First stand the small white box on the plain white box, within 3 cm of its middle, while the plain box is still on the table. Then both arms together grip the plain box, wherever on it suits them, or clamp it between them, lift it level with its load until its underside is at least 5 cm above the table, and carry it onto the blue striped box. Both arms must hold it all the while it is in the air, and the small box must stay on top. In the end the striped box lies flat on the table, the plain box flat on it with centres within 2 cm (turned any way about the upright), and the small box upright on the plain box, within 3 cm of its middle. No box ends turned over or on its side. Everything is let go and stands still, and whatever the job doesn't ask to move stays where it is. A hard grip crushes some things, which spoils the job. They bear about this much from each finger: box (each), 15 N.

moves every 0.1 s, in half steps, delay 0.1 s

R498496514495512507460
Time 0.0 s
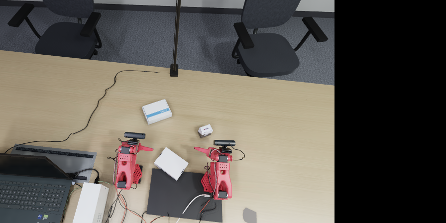C561 R555726320502591541596509475116 L463723329503589546402494517115

R495496524488524513460 L498504496
R495492528486528514460 L498504496
R492490529486528512480
R492490529488528513492
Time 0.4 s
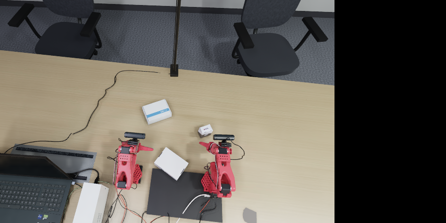C561 R554725325500595531588515454066 L463723329503589546402494517115

R492492529489528511500
R492492531489528511500
R492492531489530509500
R492492529489530509500
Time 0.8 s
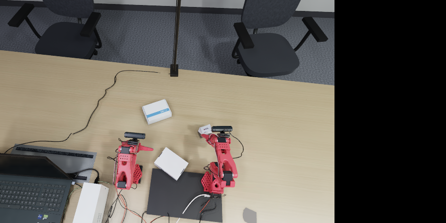C561 R554724330500597524575516436065 L463723329503589546402494517115

R493492527487528507500
R492492529487528507500
R493494527485530506500
R494496515492518503500
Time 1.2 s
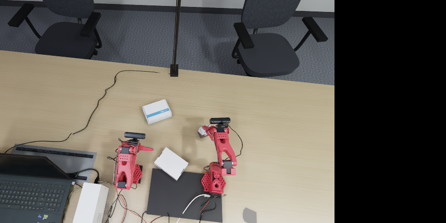C561 R553722337499598518558515420065 L463723329503589546402494517115

R492496513494514501500
R492498515490520503500
R494498515490516503500
R495498507494508501500
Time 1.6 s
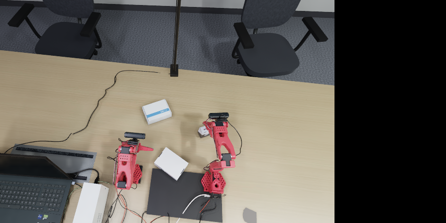C561 R553721341499599513546512412065 L463723329503589546402494517115

R495500505494510501500
R493500507492514501500
R493498511492514501500
R495498511492512501500
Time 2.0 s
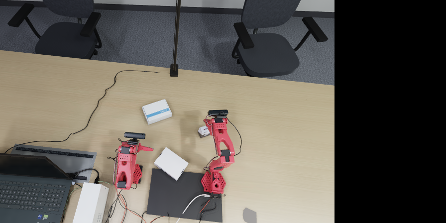C561 R552720343499599510537510408065 L463723329503589546402494517115

R495500507494508501500
R494502501
R494502497
R497504496
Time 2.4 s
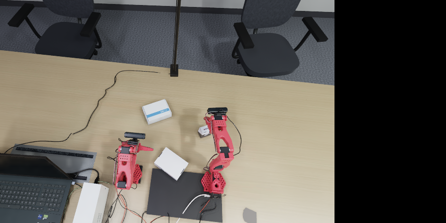C561 R552719345499600509533509406065 L463723329503589545402494517115

R496504498
R496504498
R496502498
hold
hold
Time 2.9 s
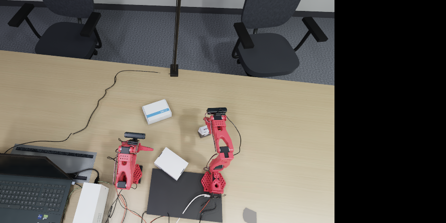C561 R552720344499600508533507406065 L463723329503589545402494517115

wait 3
R500518500
R500530502
R500534500
R498520498
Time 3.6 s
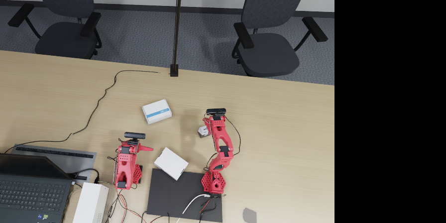C561 R552723345499600507533507406065 L463723329503589545402494517115

R500516498
R500518502
R500518500
R500516498
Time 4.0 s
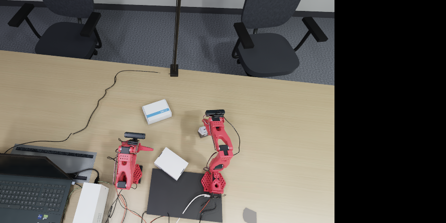C561 R551726345499600507533507406065 L463723329503589545402494517115

R500518498
R500518498
R500514500
R500508498
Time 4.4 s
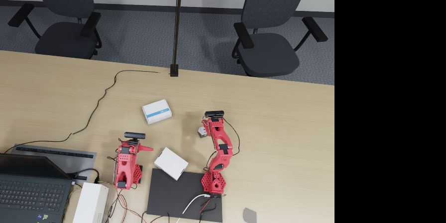C561 R551729345499600507533507406065 L463723329503589545402494517115

R500504498
hold
hold
R500502504500498500495
R497502508500498500495
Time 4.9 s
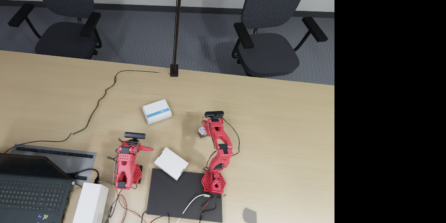C561 R551730345499600506533506406064 L463723329503589545402494517115

R497502506500498500493
R499498506502498500493
R500498504500500500493
R500498504502500500493
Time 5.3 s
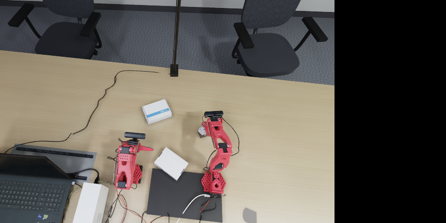C561 R551730346499600506533506406055 L463723329503589545402494517115

R500498502502500500493
R500500500500500500493
R500500502500500500493
R500500500500500500493
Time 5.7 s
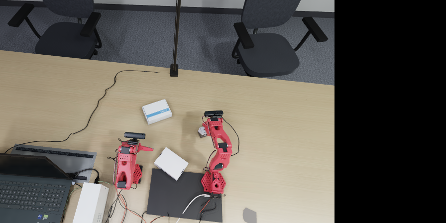C561 R551730346499600506533506406046 L463723329503589545402494517115

R500500500500500500493
R500500500500500500493
R500500500500500500493
R500500500500500500493
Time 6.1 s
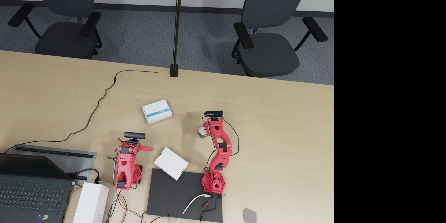C561 R551730346499600506533506406038 L463723329503589545402494517115

R500500500500500500493
R500500500500500500495
R500500500500500500507
hold
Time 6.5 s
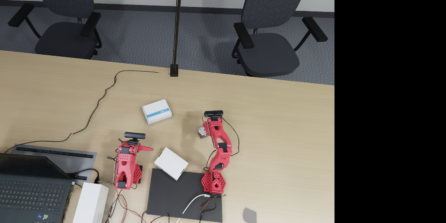C561 R551730346499600506533506406037 L463723329503589545402494517115

R480472481500488500500
R460446465500476500500
R454448460502470500500
R457466457498470500500
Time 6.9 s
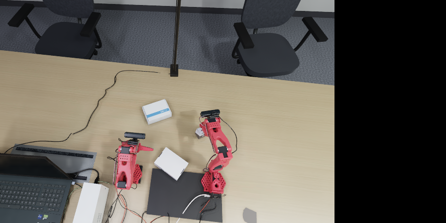C561 R545723342499600507544507410037 L463723329503589545402494517115

R472480468498478500500
R471478470500476500500
R460472461500468500500
R455470458500464500500
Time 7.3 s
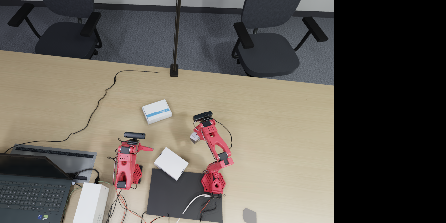C561 R537718335498600505560505420037 L463723329503589545402494517115

R458472461500464500500
R460480463502464500500
R460488465502464502500
R462494465502464500500
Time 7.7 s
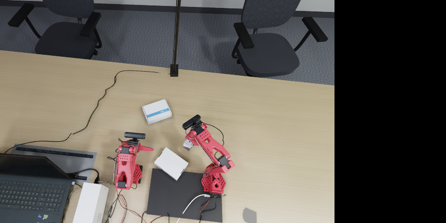C561 R528715326498600502579503439037 L463723329503589545402494517115

R460496465502464502500
R460496465502464502500
R460494465502462502500
R462496465500464500500
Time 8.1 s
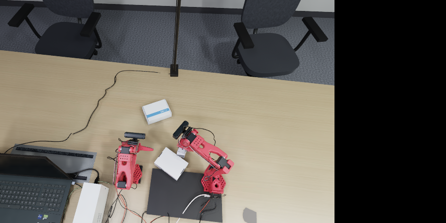C561 R518714317496600503594505465037 L463723329503589545402494517115

R465500470498470498500
R473498477500478500500
R480500481500482500500
R484504484500486500500
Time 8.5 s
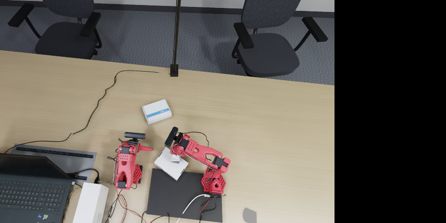C561 R512714312497600502598504482037 L463723329503589545402494517115

R486504486500488500500
R487502490500490500500
R489502493500490500500
R489502491500490500500
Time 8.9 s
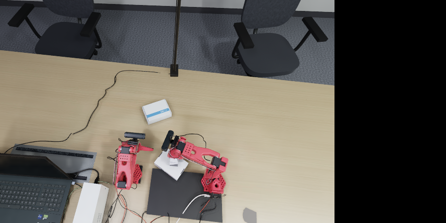C561 R510715309499600501599501489037 L463723329503589545402494517115

R489502491500490502500
R489502493502492502500
R492500497
R494498499
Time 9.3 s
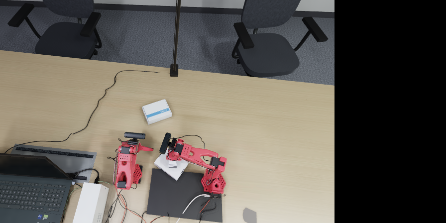C561 R508715307499600501600501493037 L463723329503589545402494517115

R496498500
hold
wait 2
R498508502
R496514500
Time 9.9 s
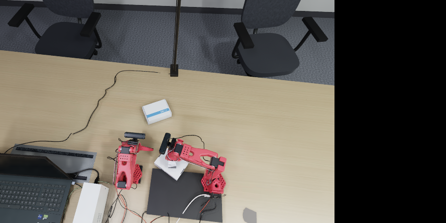C561 R507715307496600501600504494037 L463723329503589545402494517115

R498516498500496498500
R502518498
R504518498
R502518498
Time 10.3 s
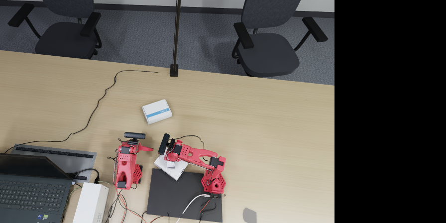C561 R506718307496600502600504495037 L463723329503589545402494517115

R502512500
R502508500
R502504498
R504504498
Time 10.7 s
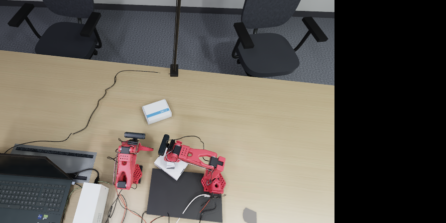C561 R506719307496600502600504495037 L463723329503589545402494517115

hold
hold
hold
R506502501500500498525 L509498509506514503500
R508500499500502498525 L518498516511528505500
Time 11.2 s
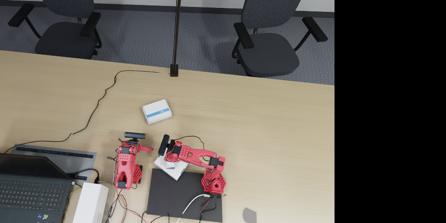C561 R507720307497600501600503495041 L463723329503589546402494519115

R506498501500502500517 L522498519515536508500
R504496502 L522502517513536508500
R501496476502486502500 L524500519515534508500
R498496451502472504500 L526500519513532508500
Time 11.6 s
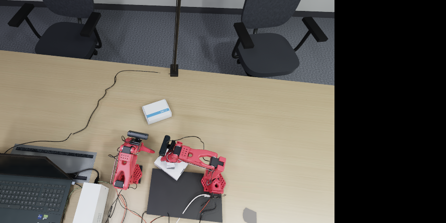C561 R508721305499600500600501499062 L468722333512582556411484542115

R497498445500466502500 L526500519515532508500
R498496451500468504500 L526502519517532508500
R507496473501466508500 L528502519517532508500
R517496494503466510500 L528502521517532510500
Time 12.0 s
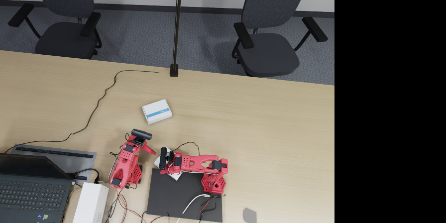C561 R509721295497600500597503526062 L474721338522574563424473559115

R524496505503470510500 L528502521519530510500
R525496509503470510500 L530502520521530509500
R525496511505470511500 L530502522521528509500
R525498511505472511500 L530502522521526511500
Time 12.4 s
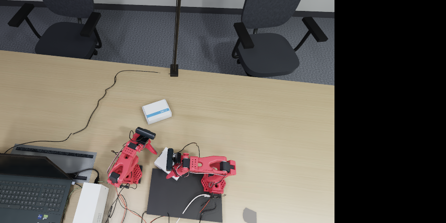C561 R514720295491600501585507551062 L481720343531565569439458567115

R525498511507474511500 L532500522523528511500
R525496511507472511500 L531496524525526509500
R527498511509472511500 L518498514515514506500
R529502512511474509500 L507498505504504500500
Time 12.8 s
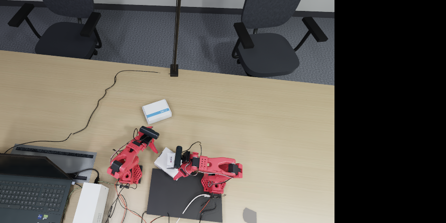C561 R519720296482598504569510571062 L486721346538558572453445569115

R521514511507484507500
R515522506504492502500 L502498500
R509520505504496502500
R505514507503498504500
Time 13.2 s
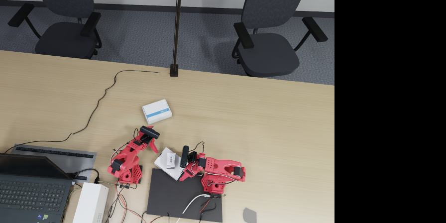C561 R523724297480598505561508579062 L486721346538558572453445569115

R505512507503498504500
R503510506503498504500
R503510506503500504500
R501508506503500506500
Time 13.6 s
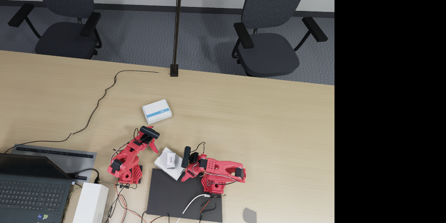C561 R524727297479598506558507581062 L486721346538558572453445569115

R502508504502500504500
R500502504
R499498506
R497496506
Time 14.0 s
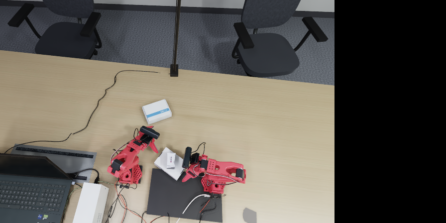C561 R525729298479597506556507582062 L486721346538558572453445569115

R498496504
R498496504
R498496504
R500498504
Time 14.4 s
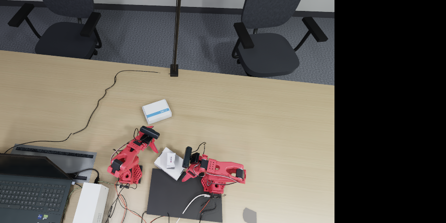C561 R525729298478597507557507582062 L486721346538558572453445569115

hold
hold
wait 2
R500514502 L506510503506504501500
R500528504500502500500 L512522503510508501500
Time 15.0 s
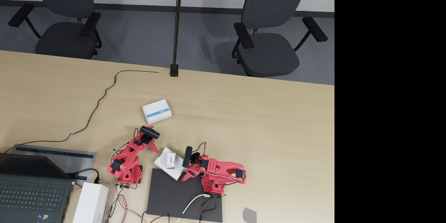C561 R524729298477597507558508581062 L486721347539556573453444568115

R499532506 L513528495506510503500
R495530507498504496500 L513528490502510502500
R498520504 L507518493500506502500
R500508502 L503510492498504504500
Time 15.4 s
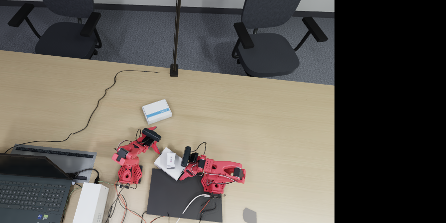C561 R523734300475597508559508580062 L490725347545551574458439567115

R495504505498504498500 L507506491498506502500
R489498509 L507506489498506502500
R487494508500504500500 L505504491
R489496505 L501504494498502502500
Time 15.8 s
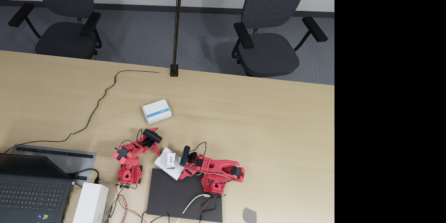C561 R522735301479597508561507579062 L492725345548551572461439569115

R487494505 L501504494
R485490508 L501504494
R481486510 L501504492498502502500
R479486510 L501504492
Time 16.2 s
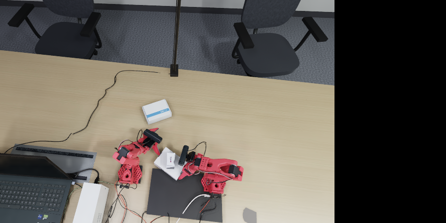C561 R522735301482598506561506579063 L492725345548551572462439569115

R481488510503502506500 L501504492
R483488508503502508500 L501504492
R483488508503504510500 L501506492
R483488508503502508500 L501506492
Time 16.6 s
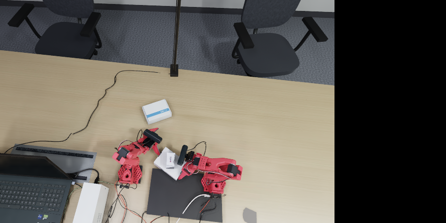C561 R522735301484599506561505579063 L492725345548551572462438569115

R483488508503502508500 L501506492
R485490506503502508500 L501504494
R487490507503502508500 L501504494
R487490507503502508500 L500504496
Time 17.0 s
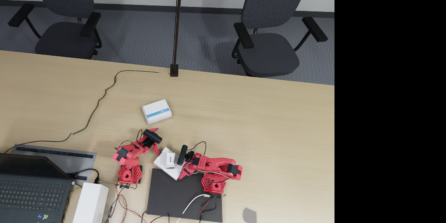C561 R522735301485599505561505579063 L492725345548551572462438569115

R489492505503502506500 L500504496
R487492505503502506500
R489492505501502506500
R485484506503500506500 L504496498498502500500
R479478506503500506500 L508490499
R481462506503500508500 L508474499
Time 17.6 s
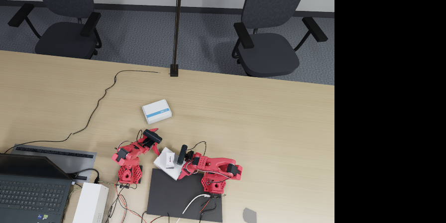C561 R522734301487599505561505579063 L491725344547554570464439571113

R485448506503500510500 L510452503
R485462506505502513500 L512464503504502497500
R483480506505502513500 L510484503505502495500
R483486506505502513500 L510490503504502497500
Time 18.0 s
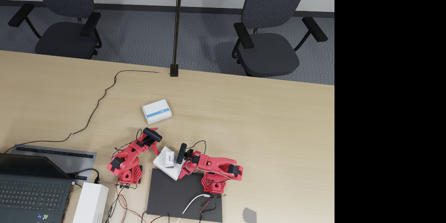C561 R522729301488599504560504580063 L491721344546556569464440572113

R485486506505502513500 L510490503504502497500
R485486506505502513500 L508488503505502495500
R483486506505502513500 L510488503505502495500
R485486506505502513500 L508490501
R485486506505502513500 L508492501
R483486506505502513500 L510490503504502497500
R483486506505502513500 L510488503504502497500
R485488506505502511500 L510490501504502497500
R485470506505502513500 L510472503504502497500
R487454505505502513500 L510454503504502497500
R487438507505502513500 L507432507507500495500
R489430509505504513500 L505420509507498493500
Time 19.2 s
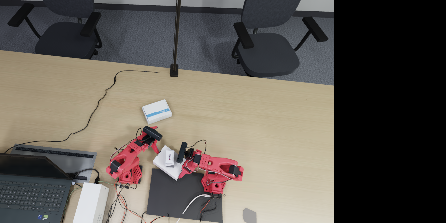C561 R522724301488599504561504580063 L491717344546557568465441572113

R480444530510510519500 L486434531511484491500
R472460549513516524500 L469448553514470488500
R477476538510512517500 L482466536509480491500
R477486544512512518500 L481478538511482491500
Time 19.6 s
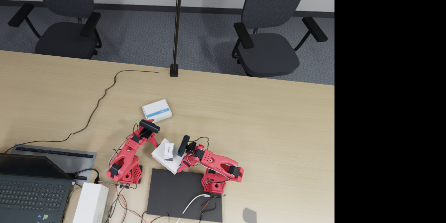C561 R520715306482598509566505575063 L487707350538552576455439565113

R470490563516516520500 L469484557513474490500
R467488571517518522500 L471484561513474490500
R467486571517518522500 L475486559511478489500
R467484571519516522500 L479488560511480489500
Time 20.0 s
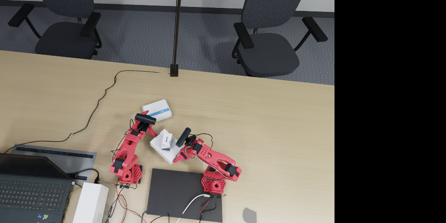C561 R516716317476595518574506566063 L479703363525541588441435548112

R467482571522514521500 L481490558511484491500
R467482571522512521500 L485492557511486493500
R467482573522510521500 L489492559509488491500
R469482573522510519500 L491494559509490493500
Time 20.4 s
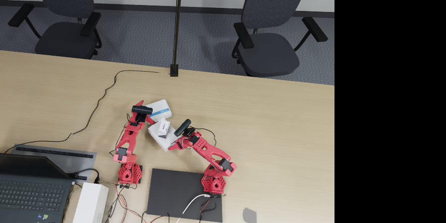C561 R512716331470591529581507559063 L473701375515533593433434534111

R469478573524508519500 L491494557511492493500
R469478573524508519500 L493496558509494493500
R467478573524508519500 L495498558509494493500
R469478571524506519500 L497498558509496493500
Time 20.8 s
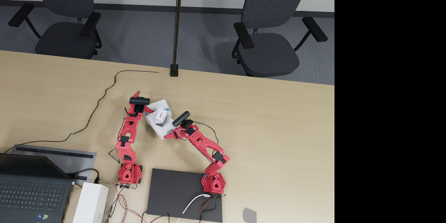C561 R508716343467586539584508554063 L469700387509525596429434524111

R470476569526506519500 L499498556509496495500
R475478543518502514500 L506500533
R478478536517500512500 L509504527502502496500
R477476544519502512500 L508508535502500496500
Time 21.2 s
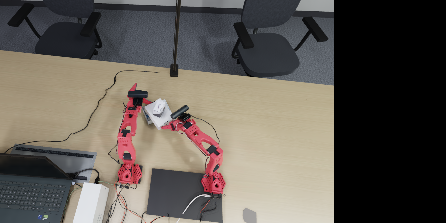C561 R505716354464580548586509550063 L466697396505516599426434515111

R477476540519500512500 L508510533
R478474530519498512500 L510508521498502498500
R479478524517498510500 L512516516498502498500
R481482522515498510500 L514526514496502498500
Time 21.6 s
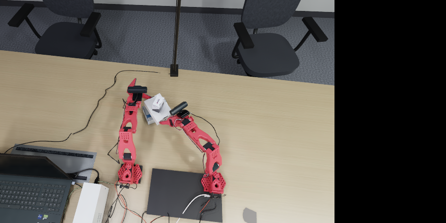C561 R503717360463577553587510548063 L465696403504512599426434511111

R482482518515498510500 L513526512
R482480518515498510500 L513522510496502498500
R480478518515498510500 L513524510
R482478518515498510500 L515524510496504498500
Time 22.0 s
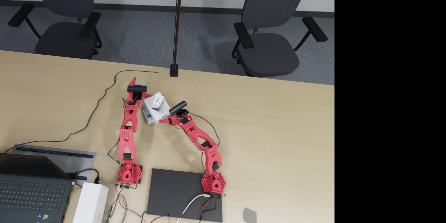C561 R502719363463575554588510547063 L464698405503511599425435509111

R482478516515498510500 L515524510
R482474512515498510500 L515524506496504500500
R483470506513496508500 L518522500494504499500
R485470506513496508500 L516520498494504499500
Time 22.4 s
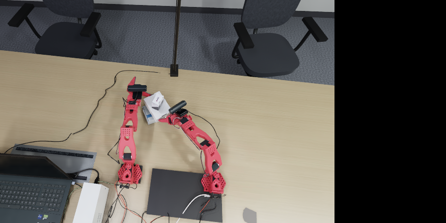C561 R502720365462574555588510547063 L464698406502510599425435508111

R485470506513496508500 L516520500494504499500
R483470504513496508500 L518520500494504499500
R485470504513496508500 L516520498494504499500
R485470504511496507500 L516520498494504499500
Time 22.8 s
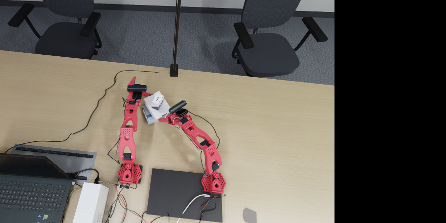C561 R502720365462574555588510547063 L463698406502509600425435508111

R485470504513496508500 L516520498494504499500
R483470504513496508500 L516520498494504499500
R483484508511498507500 L508534499494502499500
R483496510511498507500 L500544500494500499500
R483492508511496507500 L502544498490500499500
R485490504511496507500 L502542498490500499500
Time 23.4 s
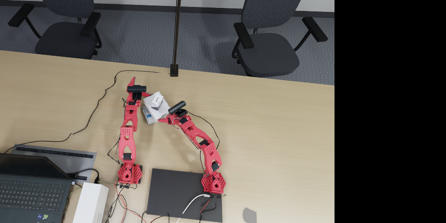C561 R501722365462574556588510547063 L462700407501508600424435506111

R488492503511496507500 L502544500492500499500
R490496501509498505500 L504550498490502501500
R490496499507498505500 L506542499492502501500
R492494499507498505500 L504530498494502499500
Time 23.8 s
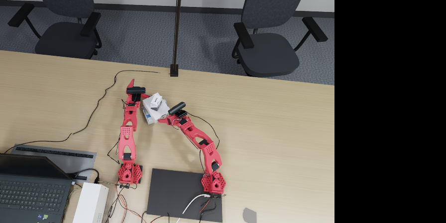C561 R501723366460571558587510548063 L461704407500509600424435506111

R492500497505498505500 L504530500494502499500
R492500497505498505500 L502524500
R492498497505498505500 L504520500496500500500
R495498495 L508518499
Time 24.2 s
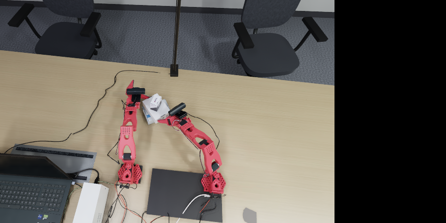C561 R500724366459570559587510548063 L460706407499511599424435506111

R495498493 L506518499
R495496495 L506516499
R495496495 L508516499
R495496495 L508514499
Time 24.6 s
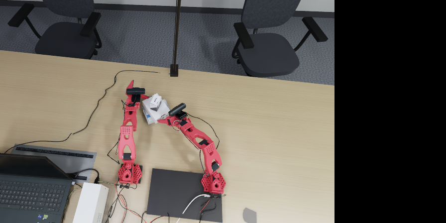C561 R500724366459569560587510548063 L460706407499510599424435506111

R495498495 L506514499
R495496495 L506514499
R495498495 L506512499
R496498498 L506510499
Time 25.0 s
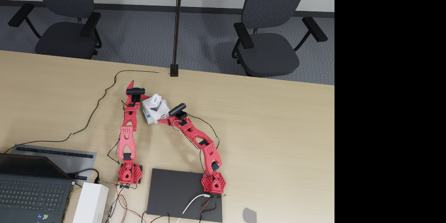C561 R500724366459568560587510548063 L460707407499511599424436506111

L506510499
L504510500
R502502496 L498500504
R505502493 L491494505496498502500
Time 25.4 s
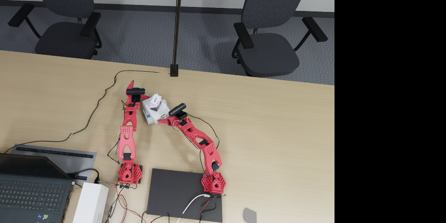C561 R500724366458568560587510548063 L460707407499511599424436506111

R507506491 L487488507
R507508493 L483482506502496500500
R512510485495500495500 L473478505506494501500
R515514478493500495500 L463476504506490501500
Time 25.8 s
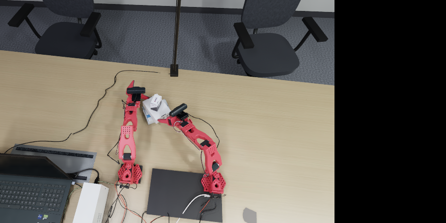C561 R501720366456564563586511549063 L460708408499516599424436510113

R520516470491500493500 L449470502506486501500
R522518468487500490500 L441464501506484501500
R519524472485500490500 L441460501508486501500
R519510472485500490500 L434440500512484501500
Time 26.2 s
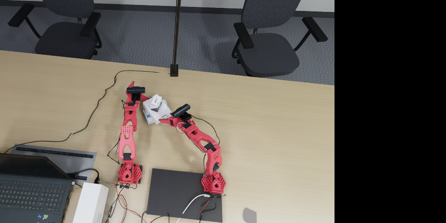C561 R502715363454559566586511550063 L459710408499520598423437512114

R520496468485500488500 L430422500512482501500
R515510476485500488500 L444430499514486502500
R510534485485500488500 L456446499516488502500
R510540487485500488500 L462462499512490501500
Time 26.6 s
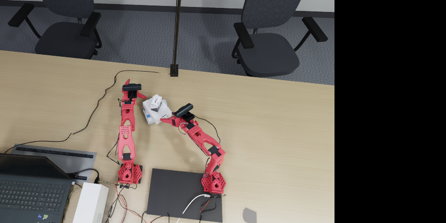C561 R504708361453558567586512550063 L455705408495521598423437509114

R510540487485500488500 L462462499512490501500
R507538489485500490500 L462464497512490501500
R507536489485500490500 L462464497512490501500
R505526493489500493500 L476472499510494503500
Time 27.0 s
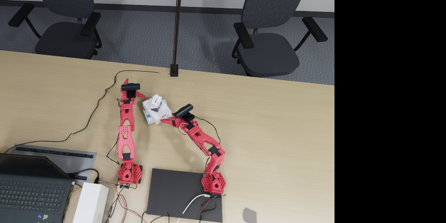C561 R504710360454560566586511549063 L452702408492518598423437505114

R505520495493500493500 L486486500506496503500
R502512496 L490492499
R502508498 L494494499
R500506498 L496494500
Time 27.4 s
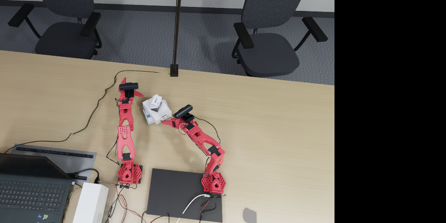C561 R505712359456563564586511549063 L450701408491517598423436503114

L498496500
hold
hold
hold
hold
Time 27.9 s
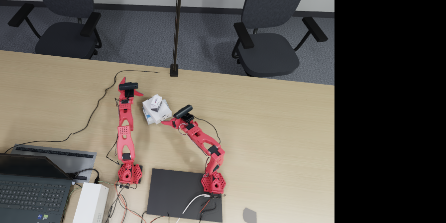C561 R505713359456564563586511549063 L450701408490516598423436503114

hold
hold
hold
hold
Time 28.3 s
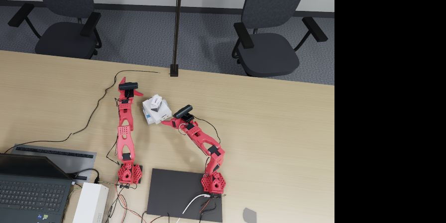C561 R505713359456564563586511549063 L450701408490516598423436503114

hold
hold
hold
hold
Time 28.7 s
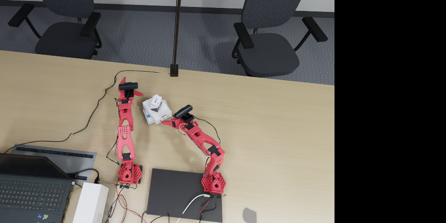C561 R505713359456564563586511549063 L450701408490516598423436503114

hold
hold
hold
hold
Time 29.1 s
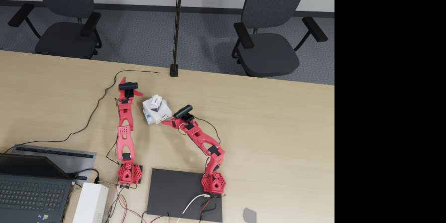C561 R505713359456564563586511549063 L450701408490516598423436503114

done
